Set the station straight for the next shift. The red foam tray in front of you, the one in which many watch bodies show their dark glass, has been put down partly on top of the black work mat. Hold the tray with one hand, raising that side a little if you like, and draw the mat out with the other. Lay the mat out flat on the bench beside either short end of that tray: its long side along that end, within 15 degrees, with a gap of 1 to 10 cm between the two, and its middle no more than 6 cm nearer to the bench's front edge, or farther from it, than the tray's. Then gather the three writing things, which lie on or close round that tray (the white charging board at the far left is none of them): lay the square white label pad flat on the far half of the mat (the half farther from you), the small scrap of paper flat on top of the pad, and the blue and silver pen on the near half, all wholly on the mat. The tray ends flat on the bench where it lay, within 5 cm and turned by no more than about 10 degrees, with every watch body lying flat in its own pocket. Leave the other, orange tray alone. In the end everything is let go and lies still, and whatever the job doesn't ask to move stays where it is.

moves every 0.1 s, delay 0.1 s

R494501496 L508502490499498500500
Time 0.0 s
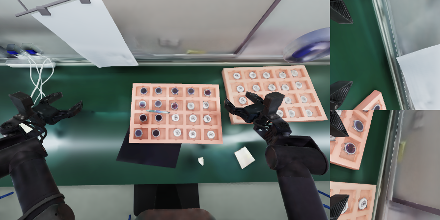C576 R582651312478557579596499528103e581577183 L392652308531558575592500462104e433585201

R488502493 L516504480498496499500
R480504488497501500493e506493490 L522508472495489497489e528497465
R476504485495502500493e509491489 L522509471493483496489e521491451
R471505481492500499485 L527509468493484495482
R468506480491502499488 L527510466492485496486
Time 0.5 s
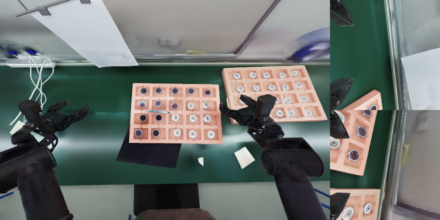C576 R574653306480563575597500525095e582575180 L400653299517562576598493483093e440583187

R467504481491503499483 L526510467491484496483e503480454
R465504480491502500488e501497495 L527509467492484495488e500479459
R466503482491502500483e504497498 L525509467492485496484
R467505481491502499487 L525509467491484496489
R466504481491503499482 L526507470492483495484e501482474
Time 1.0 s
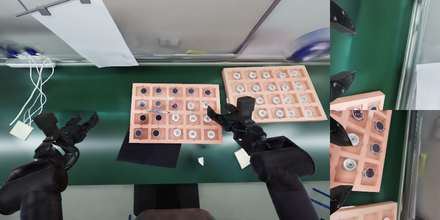C576 R559656296486575564598501519071e579575178 L411657284498571570598486517071e443574169

R465504482491503500488e492504503 L526508469492484495489e499482477
R466503484491502500483e494505506 L524509468492484496484
R468503483491502499488 L524508470493484496488
R466503484492503500482 L525507471493483495484e501487486
R465504483492503500487e483507508 L524507471492483495488e499489488
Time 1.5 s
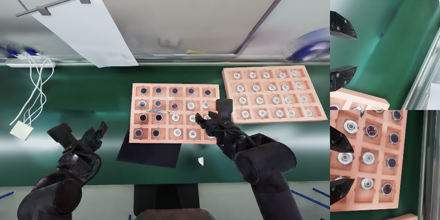C576 R545659287491585552599502513050e572577179 L421660272484579559587483547052e445568160

R467504483491503499488e485507510 L525508471492484495486
R467504484491502499493 L525507472493484495491
R466505484491503500500 L525507472493483495494e501493494
R465506482490503500500 L525508472493483495500e499495495
R466506482491503500500e490506514 L525509472493484496500
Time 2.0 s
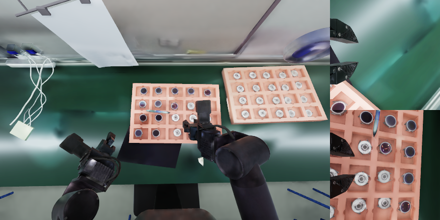C576 R529662277496593538600501507036e561580183 L432663258474587541565485574038e447564157

R468506484491503500500 L525509471492484496500
R472508483491502499500 L526509471492483495500e501501501
R470508484491502499500 L525508473493483495500e499502502
R471508485491502499500 L525508475494484495500
R475508487493502499500 L523508477494484495500
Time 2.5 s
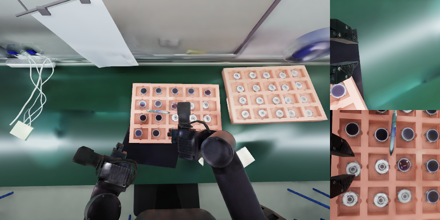C576 R512666266499598519600501500036e558583191 L443667242471594518535493593038e449564157

R485505493496501499500 L516505485496490497500e495505505
R488503494e506503510 L513504490497492498500e495506505
R490503496499501500500e508503510 L512505488496492498500
R492504495 L513506488496492497500
R494503496499500499500 L511504490497493497500e498504504
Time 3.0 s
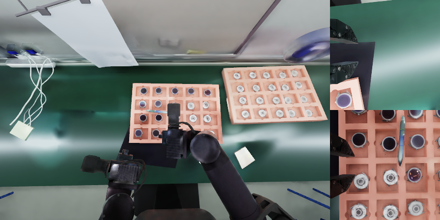C576 R506668263500599515600500498036e559585196 L449670234473596507519498598038e450566158

R496502497 L506502495499496499500e489505505
R496502499e513502511 L504503497
R497502499e518503514 L505504496
R500504500 L505504495e486504504
R498503499 L504503495e481506506
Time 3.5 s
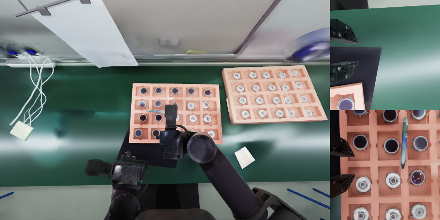C576 R504669262501599514600500498036e562585200 L453671231474597503512500599038e447567160

R498502498 L503504497
R498502498e512501511 L504504496500500500500
R498502499e514501514 L504503497e487505507
R502502501 L503501498e486505507
L500500502
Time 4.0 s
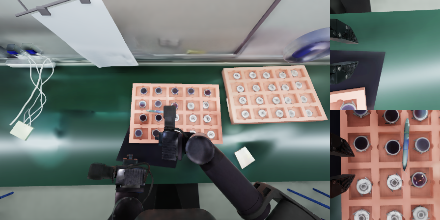C576 R503670262501599514600500498036e565586202 L454673229474596503512500599038e443569161

hold
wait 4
R500510501 L498511500
R501518503 L496520499
R502514502 L495515500e489508512
R500511502500499500500e508501514 L496512501e486509513
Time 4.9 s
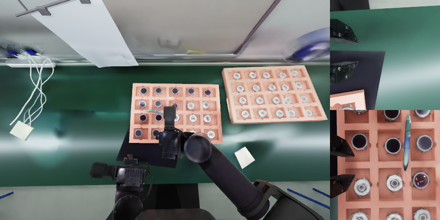C576 R503674262501599514600500498036e566586204 L453677228474597503512500599038e440570164

R499512502e509501516 L496513503
R502512504 L497512502
R500507502 L498507501
R500506501 L498506502e489506511
R499506501e505500510 L498507502e488507512
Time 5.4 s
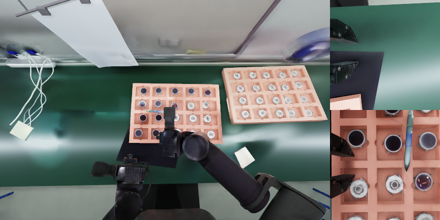C576 R504680263501599514600500499036e568586209 L452683228474597503511500599038e437573168

R499506502e506500512 L497507504
R501506503 L498507502
R500504502 L499505501
R499504501 L499504501e493504508
R499505501 L499505501e492504509
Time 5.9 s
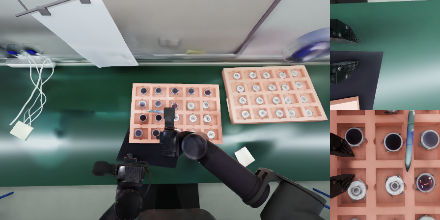C576 R504683263501599514600499499036e569586212 L451686228474597503512500599038e434575171

R498503500500500501472e504500508 L498503503500500500463
R498500500500500501472e504499507 L500501502500500500463
R501500502500499499480 L500500501500500500474
R501500501500499499492 L500500500500500500492
R501500501500500500492 L500500500500500500492
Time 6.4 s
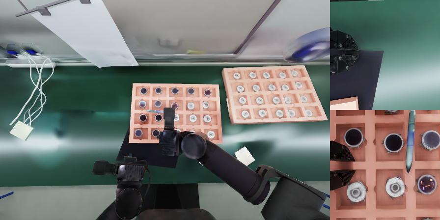C576 R503683263500599514600500499016e570586214 L451687229474597503512500599009e433576173

R501500502501500500492 L500500500500500500492
hold
hold
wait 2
R501498501499500500490
R501496501
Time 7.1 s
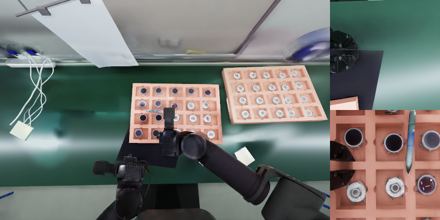C576 R503683263500599514600500499016e570586214 L451687229474597503512500599009e432576173

R501494502498500500490
R500493502498500500490
R499493503 L493499500500502500492e486499504
R498495502499501500490e505499510 L486499501500504500492e478497504
R498496502e505499511 L475497505501508501492
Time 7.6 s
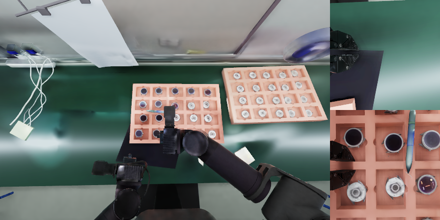C576 R504681263501599511600500500016e570586215 L450687228475597503513501599009e429575174

R498498503 L471496506501510500492
R498498502 L465496507500511500492
R498498502 L462496510500513501492
R498498502 L473496509500509501492
R499499502 L475497510500510501492
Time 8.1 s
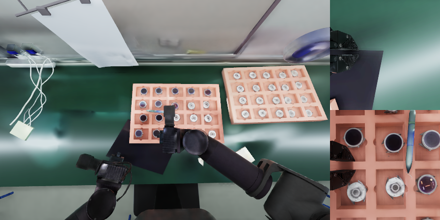C576 R504681263501600510600499500016e572586217 L435685232476597508531500595009e413570176

R499499502e504499508 L473498514500513500492
R499499502e505498508 L476498512501509501492e482491505
L477498517501509501492e484492507
L476499518500512500492
L469498525501515501492
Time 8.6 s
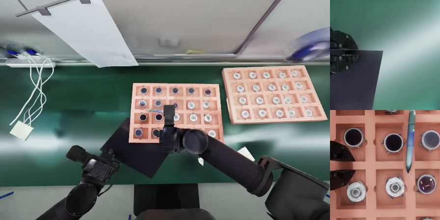C576 R503681264500599510600500499016e572585219 L424685239478597512550501586009e402565181

L469498530501515501492
L471498531500515501492
L472498533501515501492
Re505498507 L482498522502508501492
Re505498508 L483498522501508501492
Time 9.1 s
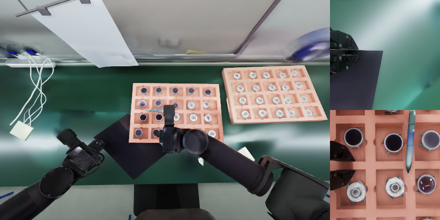C576 R503681264500599510600500499016e573585220 L411684252481597518569500572009e391560191

L483499527500512500492
L483498524501508501492
L484498525501508501492
L485500528500512500492
L484497526501509500492
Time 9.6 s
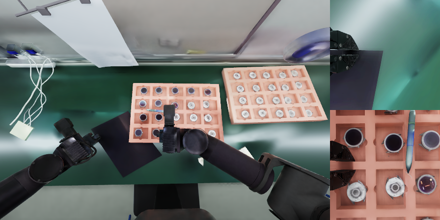C576 R503681264500599510600500499016e574585221 L405685262485597520582501558009e388558198

L485497528501509500492
L486499529500512500492e499502516
L486497527502508501492e500502512
Re504498506 L487497530502507501492
Re504498507 L488500531500511500492
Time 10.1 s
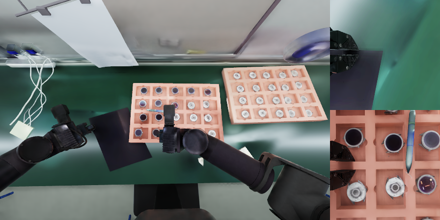C576 R503681264500599510600500499016e574585222 L399685274489597522590500543009e386558207

L488497531501509500492
L488496533502508500492
L488498533501511500492
L489497530501508501492
L491497532501507500492
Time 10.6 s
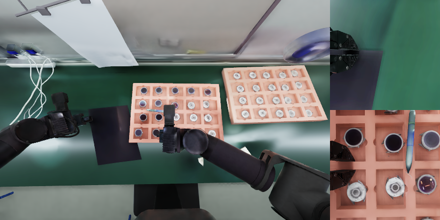C576 R503681264500599510600500499016e575584223 L392684288492597525596501527009e387559217

L491499534500509499492
L491497531501507500492
R500502499 L492497534502507500492
R500503499501500500490 L493501532501508500492
R500503499 L493499530501506500492
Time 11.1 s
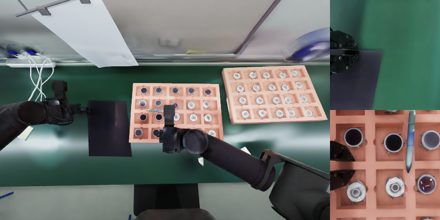C576 R503681264500599511600500499016e575584223 L388685301496597525599501512009e390560227

R500503499501500500490e503499504 L496498526501505500492
R500504499e503499504 L495500521500504500492
R500504500501499500490 L497501519500503499492
R500503499 L498500516501502500492
R500502500501500500490 L498500513501502500492
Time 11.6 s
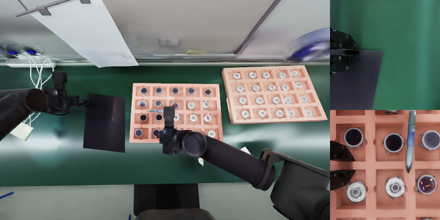C576 R503683264500599512600500499016e575584224 L385685310498597525600500506009e395562236

R500502500 L499500510
R500502499 L499500509500501500492
R500502499501500500490 L499500509500502500492
L500500507
R500502499 L500501505
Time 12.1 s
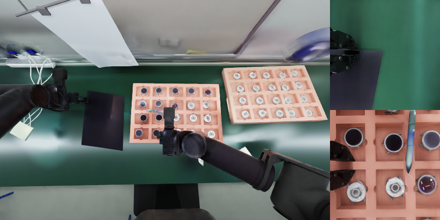C576 R504683263500599514600500499016e575584224 L384685314499597525600500503009e397562241

L501504503
L502503501
L502501501
hold
hold
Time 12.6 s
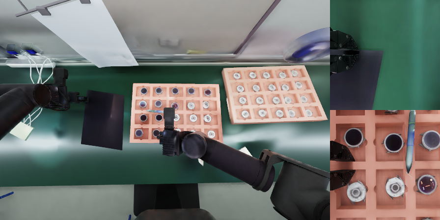C576 R504684263500599514600500499016e575584223 L384686314499597525600501503009e399562242

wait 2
R499500500501500500520 L501499501500500500522
R500499500501500500520 L501499500500500500522
R500497498500500500517 L500499500500500500518
R500494498500500500507 L499499499500500500508
R505488498 L505488498500502500500
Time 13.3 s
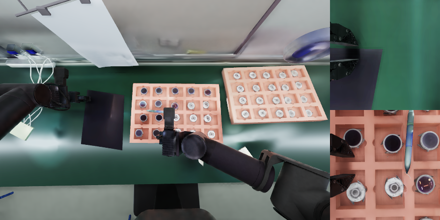C576 R503683264501599515600500499035e577584223 L384686315499597526600500502028e397562241

R509483497 L512478497500504500500
R520483495499498500509 L521477495500510501500
R527484492499496500509 L527482492499515501500
R524490496500497499507 L522489493499512500500
R524492494499497500512 L521491494499511501500
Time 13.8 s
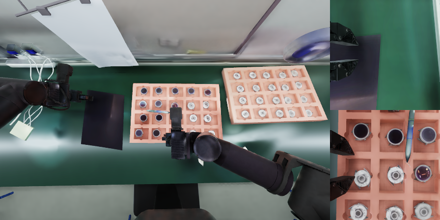C576 R512675261500599514600499503043e586581221 L395677314503597525599501486029e391557237

R530492491498496500510 L526491492499514501500
R530494493499497499508 L525492495499512501500
R529495493500497499513 L524492495499512501505
R532494491499496500511 L528491496500515501505
R530496492499496499508 L526492496500513500500
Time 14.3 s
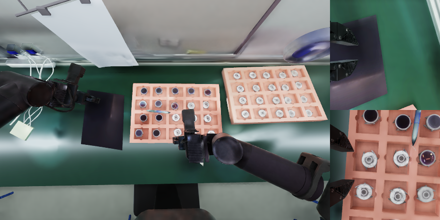C576 R526672257499599511600500509061e598575220 L408673310506597523593502464032e389555236

R530497493499496499513 L526493496499512500500
R532497491499496500511 L528493495499514501500e503503501
R530497493499497499508 L527493497500512501500e503504501
R530497492499496499512 L531495495499512500500
R532498491499495500510e521481492 L532496493499514500500
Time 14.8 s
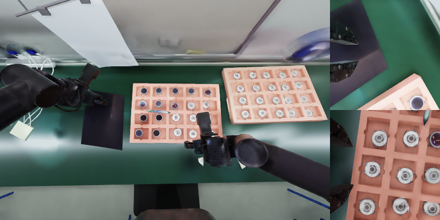C576 R539671254499600509599500515074e609567219 L419670308509598520584503446033e389555237

R531499493499497498508e517484492 L529494498500512500500
R529499491499497499513 L528494497499513500505
R532498490499496500511 L532494495499515500506
R532499492499496498508 L529495497500512500500
R530499492499496499512 L529496497500512500500
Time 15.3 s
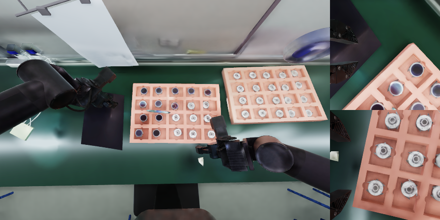C576 R554671249499600507598499521091e618558217 L433668305512598515569503428037e391555240

R532500491499496500510 L532495496499514501500
R531500492499497498507 L530495496499512500500
R530500492499496499500 L530495498500513500500
R532500491499495500500 L531496496500515501500e511505509
R531501492499497498500 L530496496500513500500e510506508
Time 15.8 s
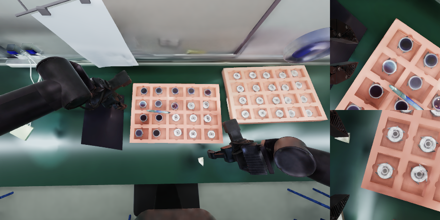C576 R570671245498600505596500529102e625547216 L448666303513599511548503413038e396556246

R530502490499497498500 L531497494499512499500
R533502489498496499500 L532498494499514501500
R532502490498496499500 L530496497500512500500
R531502492499496499500 L530496497500513500500
R534503489499496499500 L530498496500515501500
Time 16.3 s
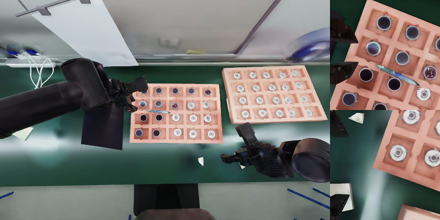C576 R583672241498600503594501535102e629539216 L461665300514599506529502404038e402558252

R532503490499497498500 L530498496499512500500
R531504489498497498500 L530498497499513500500
R532505490498496499500 L532498497500515501500
R529504491499497499500 L528498497500512500500
R522504493499498499500 L524499497500510500500
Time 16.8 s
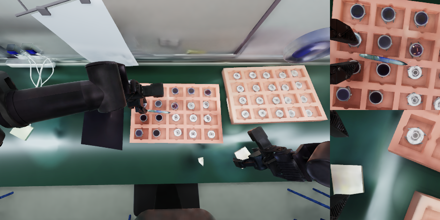C576 R599674237499600501591500541102e631533216 L477665297515599501505500400038e409558259

R517504493 L520501498500510501500
R516503495499498499500 L522501497500510500500
R513503495 L517500498500507500500e512504504
R510502496 L511500498500505500500e508504502
R508502497 L510503496
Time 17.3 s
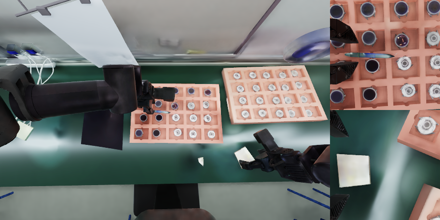C576 R604675235500600500590500543102e631532216 L485665297514599499492501400038e415558263

R507503497 L508504496
R506503497 L508504497
R504503497 L507504497
R503503497 L507504498
R504503498 L507503498
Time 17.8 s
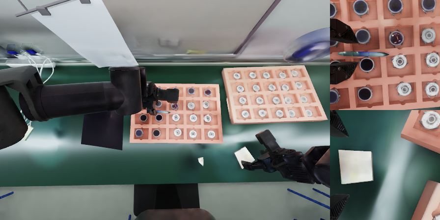C576 R607677235500600500590500543102e631532216 L488667296514599499491500400038e418559263

R503502498 L505502498
R501501498 L503501498
hold
hold
hold
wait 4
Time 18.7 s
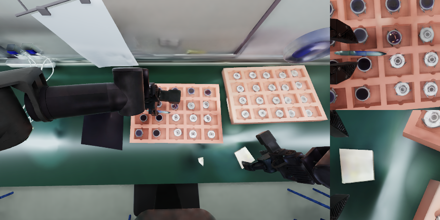C576 R608677234500600500590500543102e631534215 L489667296514599499491500400038e420561263

R500509501 L501509499
R499518502 L502518499
R499521502 L501521497
R500520501 L501521497
R500517501 L502518498
R500514500 L502515497
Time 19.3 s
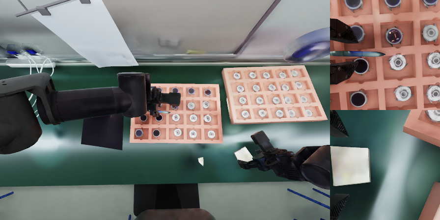C576 R607687235500600500590500543102e629541215 L490676296514599499491500400038e423563262

R501510501 L501510498
R501506501 L500507498
R500503501500500500460 L500504499500500501462
R500501500500500500460 L500502499499500500462
R501500500500500500460 L500501499499500500472
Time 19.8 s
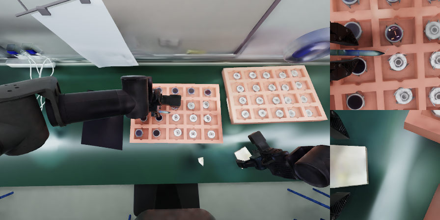C576 R607689235500600500590500543080e627544214 L491679295514599499491500400013e425565261

R501500501500500500471 L498501500500500500489
R504500503501500499484 L498501500500500500489
R504499502501500499485 L498501499500500500489
R505500503501500498485
R504500503501500499485
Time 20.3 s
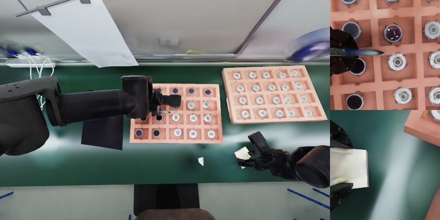C576 R606689234499600499590501543067e628543214 L491679295514599499491500400013e425565261

R504494502 L499494500
R505488502 L499488500
R503478502 L501478501
R500472502 L501471503
R501470502 L502468504
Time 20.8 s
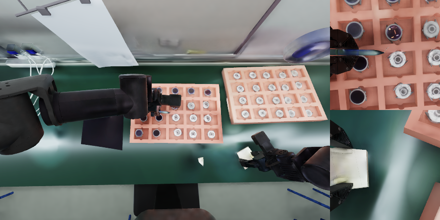C576 R607681234500600500590500543067e630537215 L490672294514599498491499400013e422563262

R501470501 L501468504
R501481502 L502480504
R501493502 L502492504
L500498502
L500498501
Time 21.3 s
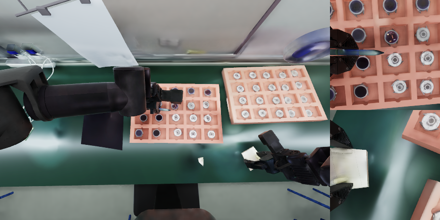C576 R608674234500600500590500543067e632529216 L490665295514599499491500400013e419560264

L501498501e501503498
L501498501e501503497
hold
hold
hold
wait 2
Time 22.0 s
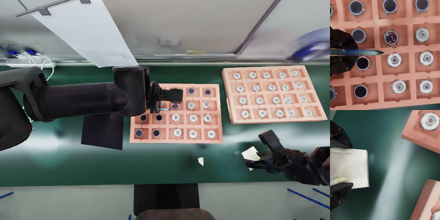C576 R608674235500600500590500543067e632529216 L491664295514599499491500400013e419560263

hold
R487500500 L492501497
R474501500 L484501494
R462501499500502501490 L477502492
R461501500500503500490 L476502492
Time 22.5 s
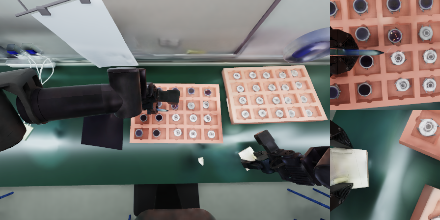C576 R600674234501600500591499541067e631533216 L486664293514599499491500400013e414559261

R462501500500502501490 L476502492500499501490
R461501501500502501490 L475503492
R462501501500503501490 L474503491500498500490
R459501501500503501490 L472503490
R476501501 L483502493
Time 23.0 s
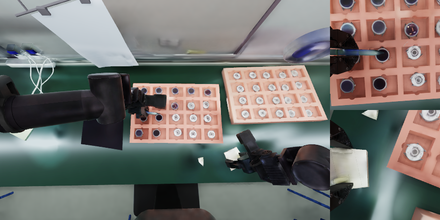C576 R582674234501600500593499536067e628541215 L473665289514599499493500400013e405557256

R474501501500502501490 L483502494
R470501501500503500490 L479502492500499500490
R460501499500503502490 L471504490e481497482
R474501500 L483503493e488499487
R474501500500501501490e489518493 L483504491
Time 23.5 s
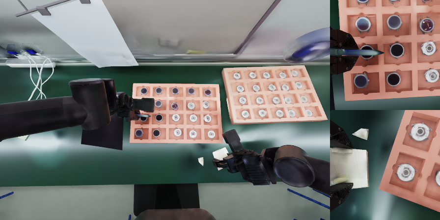C576 R568675234500600500595500532067e623551214 L463666286513599499494500400013e397555250

R469502500500502499490e485523492 L480503492500499499490
R460502498500504501490 L471504491
R475502498 L482503493
R476502498499502501490 L483503493500498501490
R471503498499503499490 L480504492
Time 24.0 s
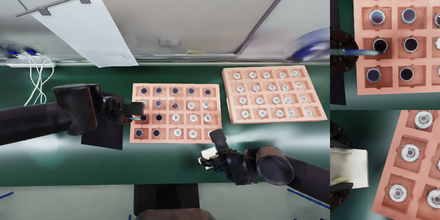C576 R555675235500600501596500529067e618559212 L454667283514599499496500400013e392552245

R461503498500503501490 L473505490
R475502498 L481503494
R476502498500501500490 L481504494500498500490
R470504499500502499490 L479505492
R459504497499503501490 L471507490
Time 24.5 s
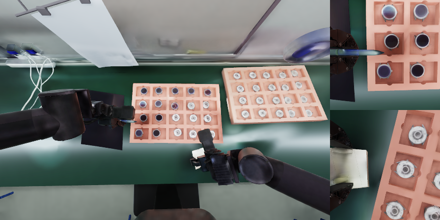C576 R539676234501600501597499524067e608568211 L444669279515599500498500400013e386549240

R476502499 L481504493
R476502499500502501490 L481505494500498501490
R470504500500503500490e474517493 L479506493
R460504498500503501490e467520492 L472508490
R475503498 L481505493e495499488
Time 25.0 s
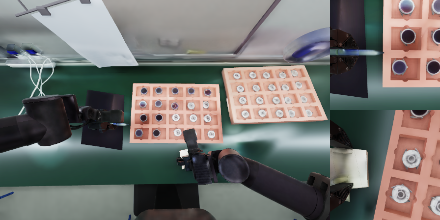C576 R524677235500600501598500519067e597576209 L433672275515599500499500400013e383546235

R477504498499502500490 L482507493500499501490e496500489
R471506499500503499490 L480509490500498500490
R460505499500503500490 L473511489
R475503498 L482507493
R476504499500501501490 L484508493499499500490
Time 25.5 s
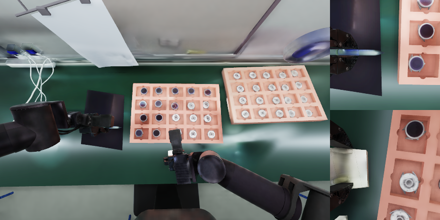C576 R510679234500600500599500515067e584582208 L424675272513599500501500400013e380544231

R472508500500502500490 L483511493
R463507498500503500490 L476514491500498501490
R476504499 L485509494
R481505498 L490509495
R482509500500501500490 L493510497
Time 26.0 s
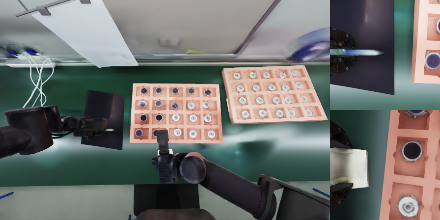C576 R499682234501600500599499511067e573585208 L416680269514599501502500400013e380544229

R479507499 L493510496
R484506499500501500490 L496508497
R487505500 L497507498
R491505500 L498507498
R493506500 L499506498
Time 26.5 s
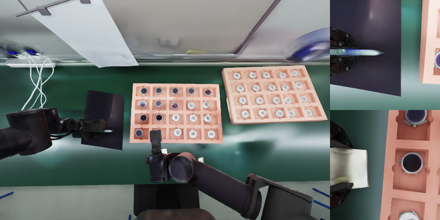C576 R492685234500600500600500509067e566586209 L413683268514599500503500400013e381546229

R495506500 L500506499
R495506500 L501506500
R495506500e496501510 L501506500
R495505500e497500511 L501505499
R497503501 L501504499
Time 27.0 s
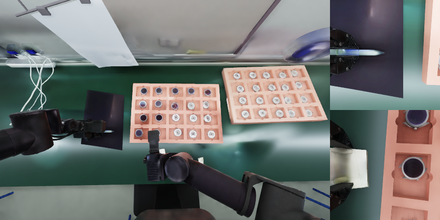C576 R489688234500600500600500509067e563587211 L413686268513599500503500400013e382547230

L501502499
hold
hold
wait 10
R499500499500501500536 L500500500500499500524
R499499499500501500536 L500499500500499500524
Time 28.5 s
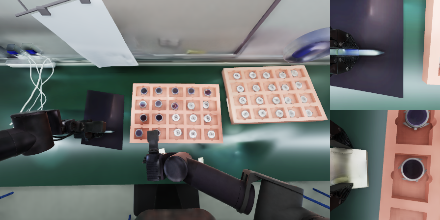C576 R489689234500600500600500509071e563587212 L413687268514599501503500400015e382548230

R499499499500500500530 L500498500500500500520
R500499500500500500513 L500498501500500500508
R501493500 L499488500500497500505
R502488500e509499505 L499478499499495501500
R507485500500500500495e515499505 L499479500499488501513
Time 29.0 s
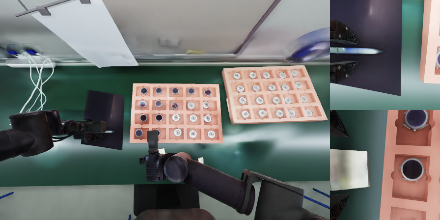C576 R489687234500600500600500508103e564586212 L414684267514599500505499400035e381546229

R512484502501500500495 L501483501500483501512
R518484500500501500486 L501486497499481501519
R522485499500501500488 L502488494498481501514
R527487500500501500481 L502489494499481502519
R529488499500501500486 L503489493499481501514
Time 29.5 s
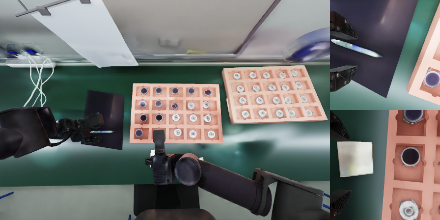C576 R498678234500600500600500507086e576585211 L414676265511599502540498408059e378542226

R531491499500502500480 L503491491499481501519
R531492499500502500486 L502492491499482502514
R531494499500502500480 L504493490498482501519
R531495499500502500486 L504493490498481501513
R532496499500501500480 L503495489498481501519
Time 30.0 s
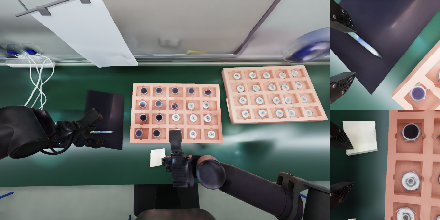C576 R513675233500600500600500505058e589580209 L417672261508600503570497428084e377540224

R532496499500501500486 L504496488498481501514
R532497500500502499490e523487492 L504497488499481502515e500503490
R531498500e522486491 L505498488499482502509e500503490
R531499499 L507500485498481501505
R533499499500502500500 L506500485497481500500
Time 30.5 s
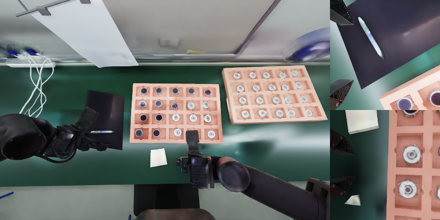C576 R528674233500600500600500503044e601573206 L419671255503600503590498457102e377541221

R532499499 L506500487498481500500
R531500499 L504501487498481502500
R527501499500501499500 L505501486498482502500
R523501499 L507501488498483501500
R513501500 L505501491499490500500
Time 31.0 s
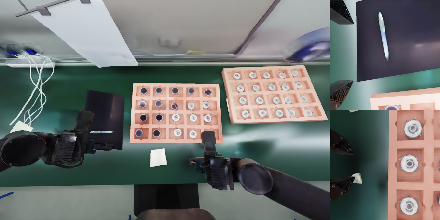C576 R541674232500600500600500501044e610566206 L422671251501600502599499487102e377542218

R512501500 L506501492499489500500
R512502500 L506501491499485501500
R512501500 L506501491499489500500
R507501501 L507501492499496500500
R504501501 L506501495
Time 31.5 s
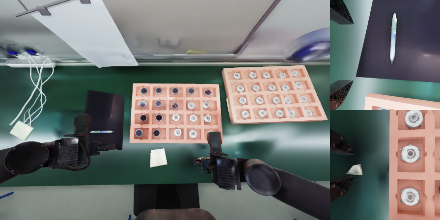C576 R546675232500600500600500501044e613563206 L424672247499600501600501508102e377543216

R504501501 L508501495
R505502501 L507501495
R505502501 L507501495
R504502501 L507501495499499499500
R504501501 L505501496
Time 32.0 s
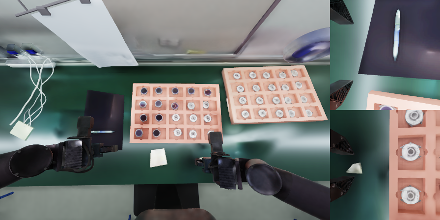C576 R547676231500600500600500501044e613563206 L427672245500600500600500508102e378544216

R503500501 L502500498
R502500501
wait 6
R502509501500502500500
R503517502
R501513500
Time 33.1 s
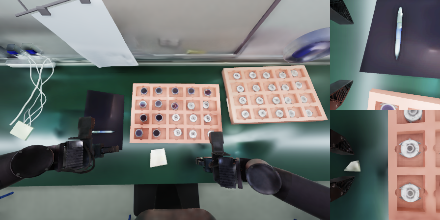C576 R549679232501600500600499499044e613564206 L428672244500600500600500509102e378544215

R500511500500501501500
R499512500
R500512500
R498510500500501500500
R498509499
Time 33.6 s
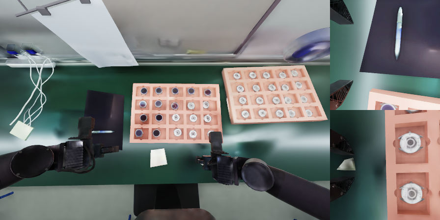C576 R550685233500600500600500498044e611566206 L428672244500600500600500509102e378544215

R498508498
R498506499
R498505499
R498505499
R498504499
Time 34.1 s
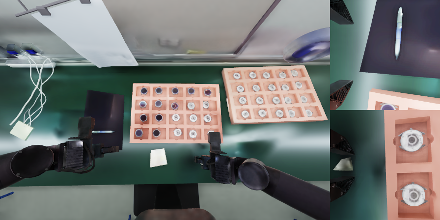C576 R550688232500600500600500497044e609567206 L428672244500600500600500509102e378544215

R498503500
R498502500
R498501499
R498500499
R498500499
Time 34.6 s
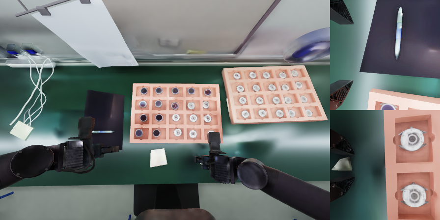C576 R549688232500600500600500497044e609568206 L428672244500600500600500509102e378544215

R498500499
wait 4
R500500500500500500495
R500500500500500500495
R500500500500500500491
R500500500500500500491
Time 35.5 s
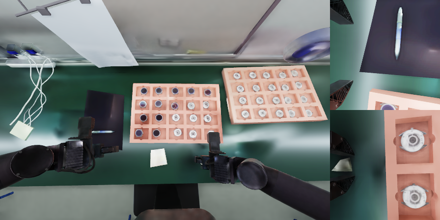C576 R549688232500600500600500497039e609568206 L428672244500600500600500509102e378544215

R500500500500500500491
R500500500500500500491
R500500500500500500491
R500500500500500500491
R500500500500500500491
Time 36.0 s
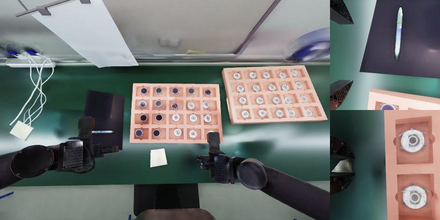C576 R549688232500600500600500497027e609568206 L428672244500600500600500509102e378544215

R500500500500500500495
R500500500500500500491
R500500500500500500495
R500500500500500500495
R500500500500500500495
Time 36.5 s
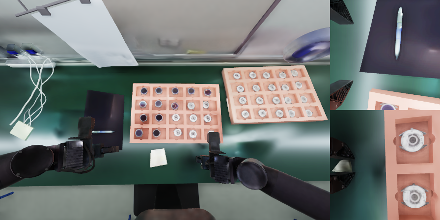C576 R549688232500600500600500497025e609567206 L428672244500600500600500509102e378544215

R500500500500500500505
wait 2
R500498500
R500495500
R500490500
R500486499500501500505
R501485500
R501484501500500500505
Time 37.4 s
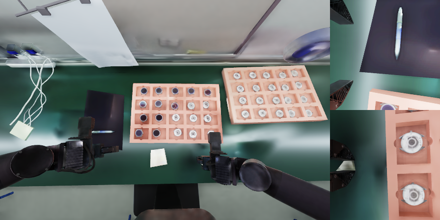C576 R549684232500600500600500497018e610566205 L428672244500600500600500509102e378544215

R501490501
R501496501500500500505
hold
R501499501500500500505
hold
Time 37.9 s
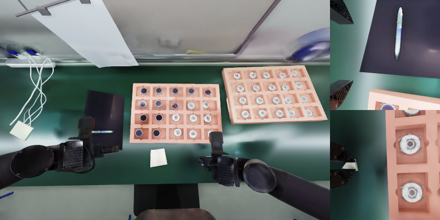C576 R549681232500600500600500497012e612565205 L428672244500600500600500509102e378544215

R501500500500500500505
hold
R500500500500500500505
hold
R500500500500500500505
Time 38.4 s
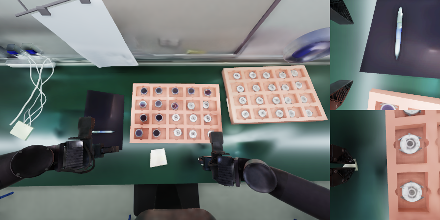C576 R549681232500600500600500497005e612564205 L428672244500600500600500509102e378544215

hold
R500500500500500500505
hold
R500500500500500500505
hold
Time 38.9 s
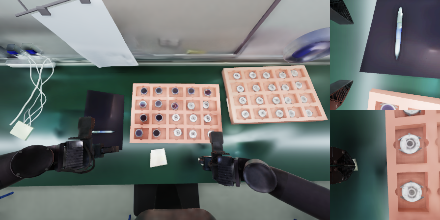C576 R549681232500600500600500497000e612564205 L428672244500600500600500509102e378544215

hold
R500502499500500500540
R499504498500500500540
R500509499500500500535
R499512499500500500516
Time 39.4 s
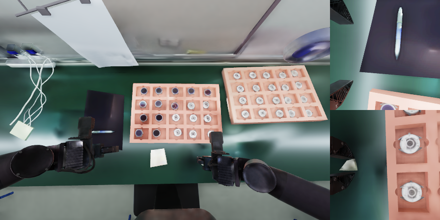C576 R549683232500600500600500497037e611565205 L428672244500600500600500509102e378544215

R500509499500500500506
R499507499
R500508500
R499509500
R499506500
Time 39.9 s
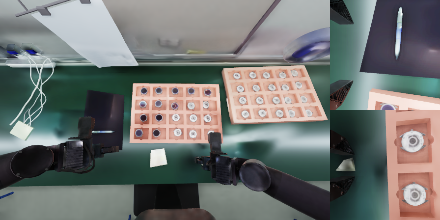C576 R549687232500600500600500497043e610567205 L428672244500600500600500509102e378544215

R499506500
R499507500
R499506500
R499505500
R500503500
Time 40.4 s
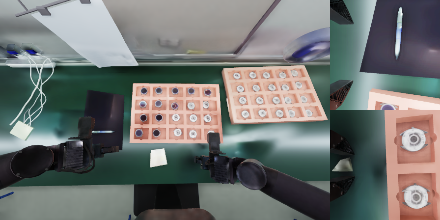C576 R549689232500600500600500497043e608568205 L428672244500600500600500509102e378544215

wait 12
R500500499
R500499499
R500499499500500500495
R500499499500500500495
R500500500500500499491
R500500500500500499491
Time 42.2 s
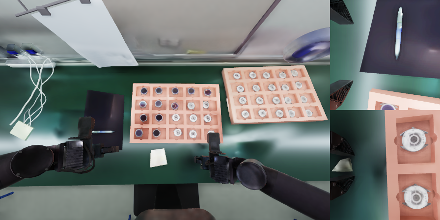C576 R549689232500600500600500497039e608568205 L428672244500600500600500509102e378544215

R498500500500500500491
R499500500500500500491
R499500500500500500491
R500500500500500500491
R500501499500500500491
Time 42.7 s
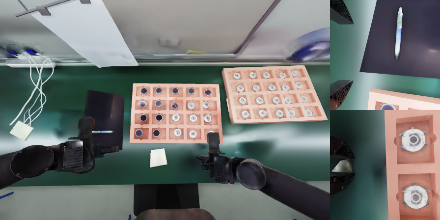C576 R549689232500600500600500497028e608568205 L428672244500600500600500509102e378544215

R500501499500500500495
R500501499500500500495
R500501500500500500495
R500501500500500500505
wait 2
R500498499
R500495499
R500488500
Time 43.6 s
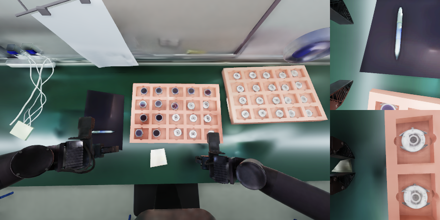C576 R549688232500600500600500497027e609567205 L428672244500600500600500509102e378544215

R500484500
R500482501
R501482501
R501489501
R501496501
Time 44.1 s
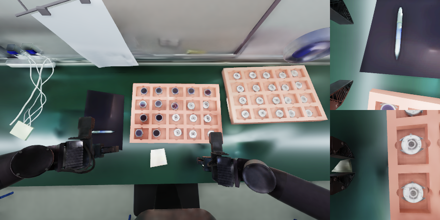C576 R549681232500600500600500497027e611565205 L428672244500600500600500509102e378544215

hold
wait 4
R489497501
R477494502
R464494503500499502500
R461496503500498502500
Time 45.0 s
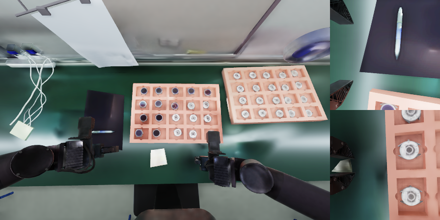C576 R542679233501600500600499497027e608568205 L428672244500600500600500509102e378544215

R465498503
R466499503500498500500
R464499503
R462499504500497501500
R463500504
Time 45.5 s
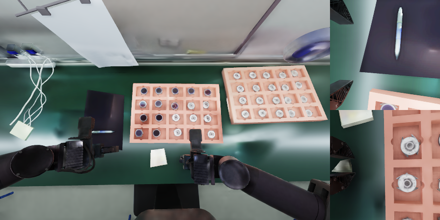C576 R524677234500600500600500500027e596576206 L428672244500600500600500509102e378544215

R463501504e468516500
R463501503500498500500e467515499
R463503503
R463504504500498500500
R464503503
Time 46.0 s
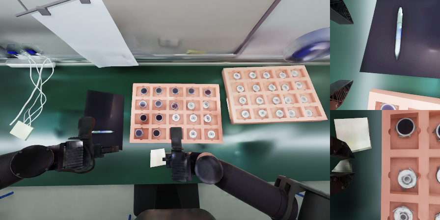C576 R507679236501600500600500502027e582583208 L428672244500600500600500509102e378544215

R478502502
R483504502500498500500
R484506502
R481504502
R484504501
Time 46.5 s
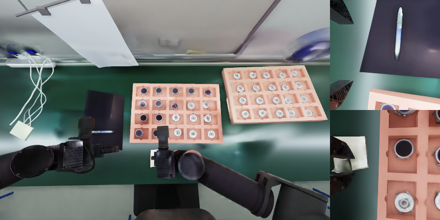C576 R497680237501600500600499504027e572585210 L428672244500600500600500509102e378544215

R487504501500499501500
R491505501
R494506501
R494506500
R494505500
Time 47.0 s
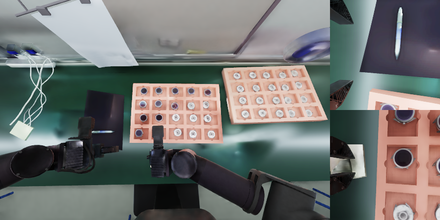C576 R493683238500600499600500505027e568586212 L428672244500600500600500509102e378544215

R495506501e496500509
R496504501e498500510
R498502501
hold
hold
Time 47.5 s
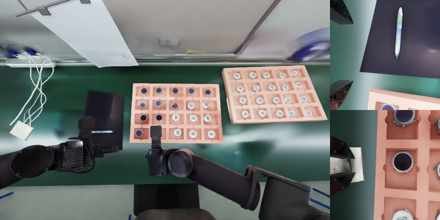C576 R491684238500600500600500505027e567586214 L428672244500600500600500509102e378544215

hold
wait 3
R499499500501500500518
R499498500500500500518
R500498499500499500514
R500498500500499500505
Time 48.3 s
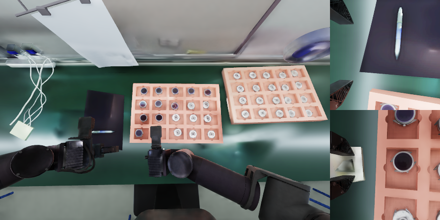C576 R491684238500600500600500505043e568586214 L428672244500600500600500509102e378545215

R508489500 L511500498
R516479500 L521500497
R526480500 L531500495
R532485500e535493498 L532501495
R536487500e536491498 L533501495
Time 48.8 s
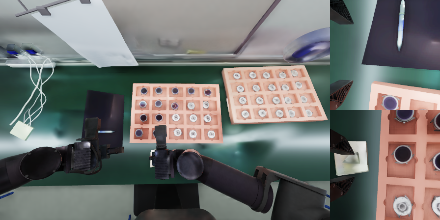C576 R500677237500600499600500505044e577584213 L436672243499600500600501509102e381550215

R537489500 L534501495
R537491500 L535500495
R538492500 L535500494
R524494500 L524500496
R524495500 L524501496
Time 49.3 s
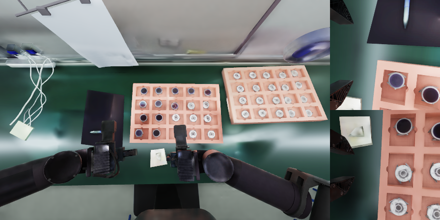C576 R517673237500600500600500506044e593578211 L451672241500600499600500509102e387558215

R530494499 L528501496
R540494500 L535501494e519522493
R526496499 L524501496e514515493
R525496500 L523501495
R530495499 L526502496
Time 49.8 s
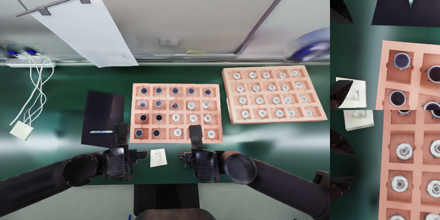C576 R530670237499600499600501506044e604571210 L462673239499600500600501509102e393566213

R540495500 L535502495
R526497500 L524501496
R526497501e515485494 L523501496
R530496500e519480494 L525503497
R539496499 L533502495
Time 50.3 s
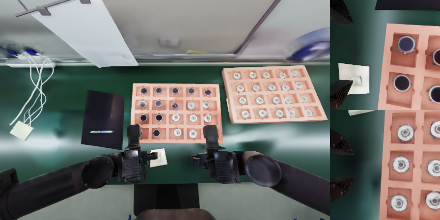C576 R543669237499600500600501506044e613564209 L473674237499600500600501509102e400572213

R526497499 L523501497
R522498500 L519502497
R521497500 L516503498
R524498501 L518502497
R518498500 L515502498
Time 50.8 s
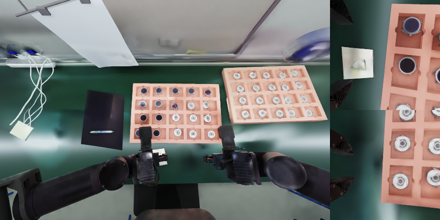C576 R556668236500600500600500506044e621554209 L484675235500600500600500509102e408577212

R514498500 L511502498
R511498500 L509502499
R509499501 L507503499
R508499501 L506503499
R508499501 L505502500
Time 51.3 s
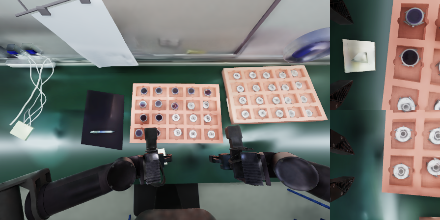C576 R563667236500600500600500506044e624549210 L489676235500600499600500509102e412580212

R508499500 L506502500
R508499500 L506503500
R506499501 L505502500
R503499501 L503501501
hold
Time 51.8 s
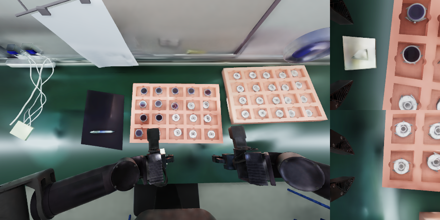C576 R565667236500600500600500506044e625547210 L490677234500600499600500509102e414581212

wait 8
L500509499
L500519497
L500523497
L500522497
L500518499
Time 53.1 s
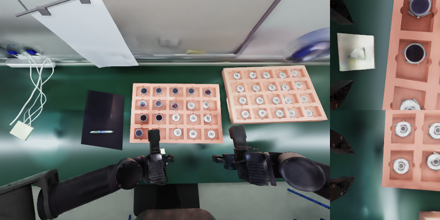C576 R566667236500600500600500506044e625547210 L491685234500600500600500509102e417582212

L500515499
L500510500
L500507500
L500503500500501500460
L500501500500501500460
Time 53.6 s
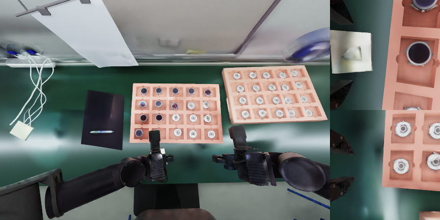C576 R566667236500600500600500506044e625547210 L491690234500600500600500509098e419583213

L500500500500500500460
L500500500500500500471
L500500500500500500484
L500500500500500500484
L500500500500500500484
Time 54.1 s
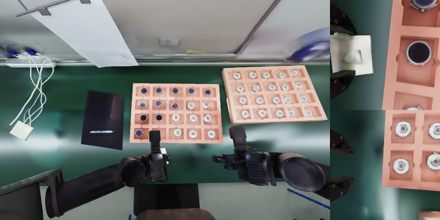C576 R566667236500600500600500506044e625547210 L491690234500600500600500508069e419583213

L500495500
L500491500
L499485500
L498480499
L499478498
L498478498e493497491
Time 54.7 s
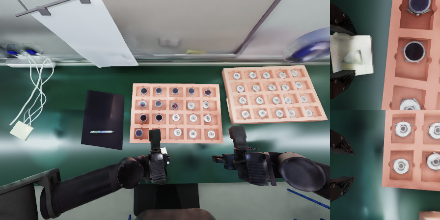C576 R566667236500600500600500506044e625547210 L491682234500600500600500508069e417582212

L498487498e496498492
L499497497
L498500497
L498500498
L498500499
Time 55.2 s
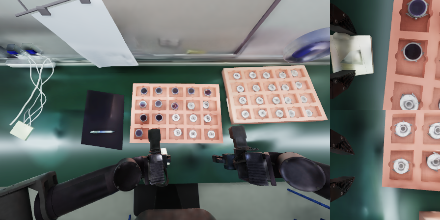C576 R566667236500600500600500506044e625547210 L491679234501600500600499508069e415581210

L498500499
hold
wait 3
L488496501
L476492502
L466493504
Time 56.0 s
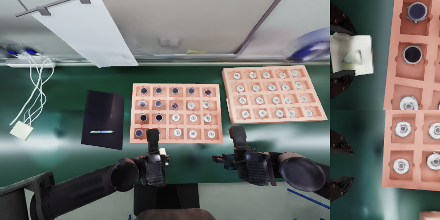C576 R566667236500600500600500506044e625547210 L487677234500600500600500508069e411579210

L464495505
L470497505
L470497507
L468496509
L469497511
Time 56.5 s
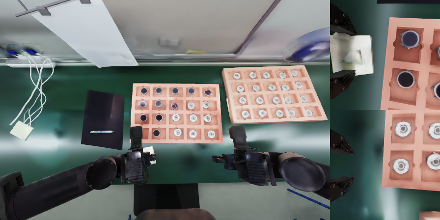C576 R566667236500600500600500506044e625547210 L471675236501600499600500508069e400572211

L470497514
L469497515
L471498515e486487500
L472498516501501501490e488488501
L471498516
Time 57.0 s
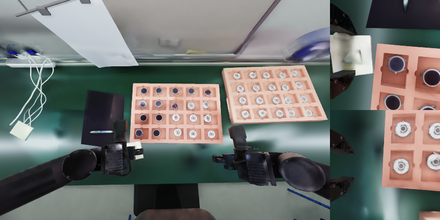C576 R566667236500600500600500506044e625547210 L458674243500600500600500508069e392564213

L472499515
L472499520
L471499521
L473499522
L474499523
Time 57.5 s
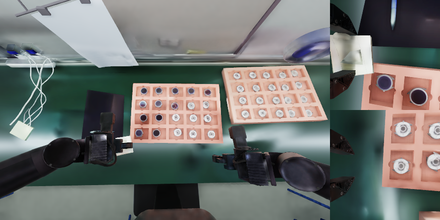C576 R566667236500600500600500506044e625547210 L443673251500600499600500507069e386558216

L474499525
L475499524
L476500526
L477501527
L478500527
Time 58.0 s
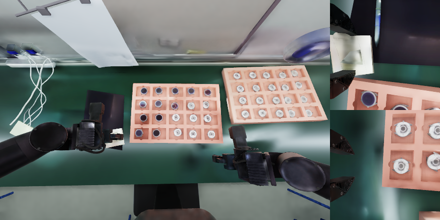C576 R566667236500600500600500506044e625547210 L432674261500600499600500507069e384555220

L480500529
L479501530501501500490
L483500529
L485501530e507507511
L485503533e510509514
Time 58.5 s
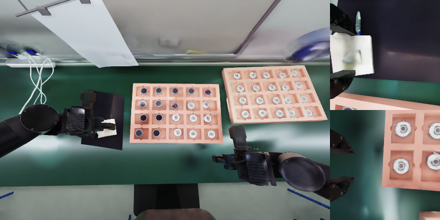C576 R566667236500600500600500506044e625547210 L422675273499600499600501505069e385555226

L487503530
L488503532
L488505535
L490504532
L492506532
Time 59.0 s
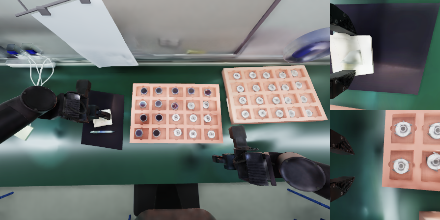C576 R566667236500600500600500506044e625547210 L415677286499600500600501506069e390558233

L492509534
L495507532
L498507528
L498509523
L499509520
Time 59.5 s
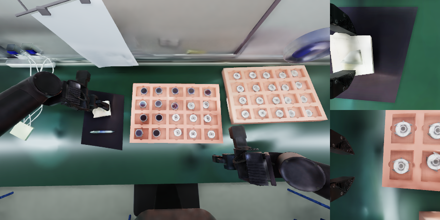C576 R566667236500600500600500506044e625547210 L410683300499600500600501506069e398561244

L500507517
L501505513
L502505509
L502506507
L501506505
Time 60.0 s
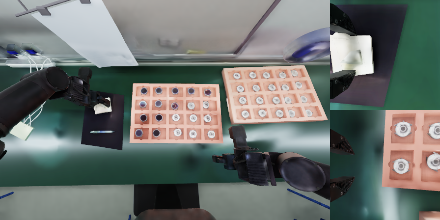C576 R566667236500600500600500506044e625547210 L410686304499600500600501506069e405562251

L501506505
L502504504
L502503504
L502504505
L501503504
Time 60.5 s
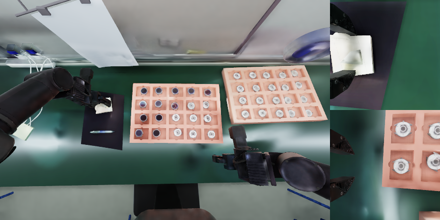C576 R566667236500600500600500506044e625547210 L409689305499600500600501507069e408563253

L502500503
L501499503
L501499502
L501499502
L501500502
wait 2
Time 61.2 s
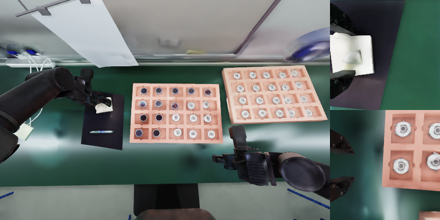C576 R566667236500600500600500506044e625547210 L410689306500600500600500506069e409563254

hold
hold
L501500500500501500535
L500499500500501500535
L500498500500500500529
L499498500500500500513
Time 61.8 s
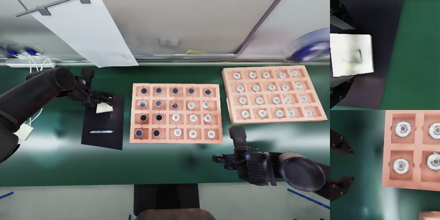C576 R566667236500600500600500506044e625547210 L410689307500600500600500506100e408562253

L498487499
L498475498
L492462496
L488455491
L483456490
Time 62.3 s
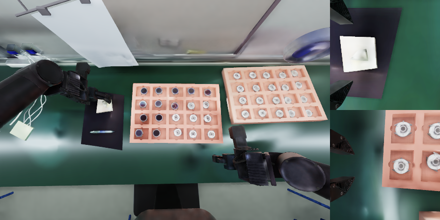C576 R566667236500600500600500506044e625547210 L409674306500600500600500506103e399558248

L481462488
L482472488
L484480489
L491490493e495498492
L495497496e500503496
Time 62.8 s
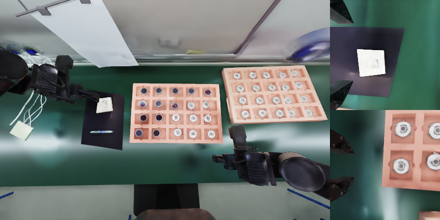C576 R566667236500600500600500506044e625547210 L402660302500600501600500506103e388551241

L501502497
L501502497
L500501498
L500501498
L499501498
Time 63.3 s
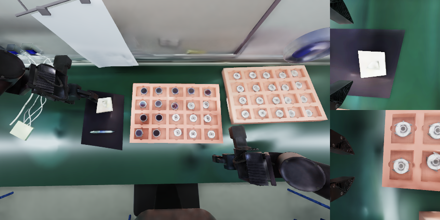C576 R566667236500600500600500506044e625547210 L403661302500600500600500506103e388552240

hold
hold
hold
hold
hold
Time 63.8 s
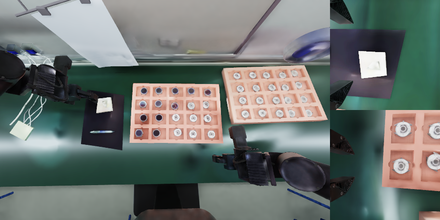C576 R566667236500600500600500506044e625547210 L402661301500600500600500506103e388552240

hold
hold
hold
hold
hold
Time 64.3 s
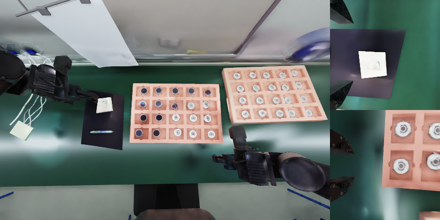C576 R566667236500600500600500506044e625547210 L402661301500600500600500506103e388552240

hold
hold
hold
hold
hold
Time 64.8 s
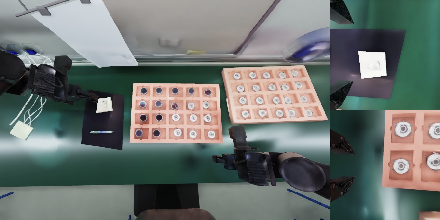C576 R566667236500600500600500506044e625547210 L402661301500600500600500506103e388552240

done
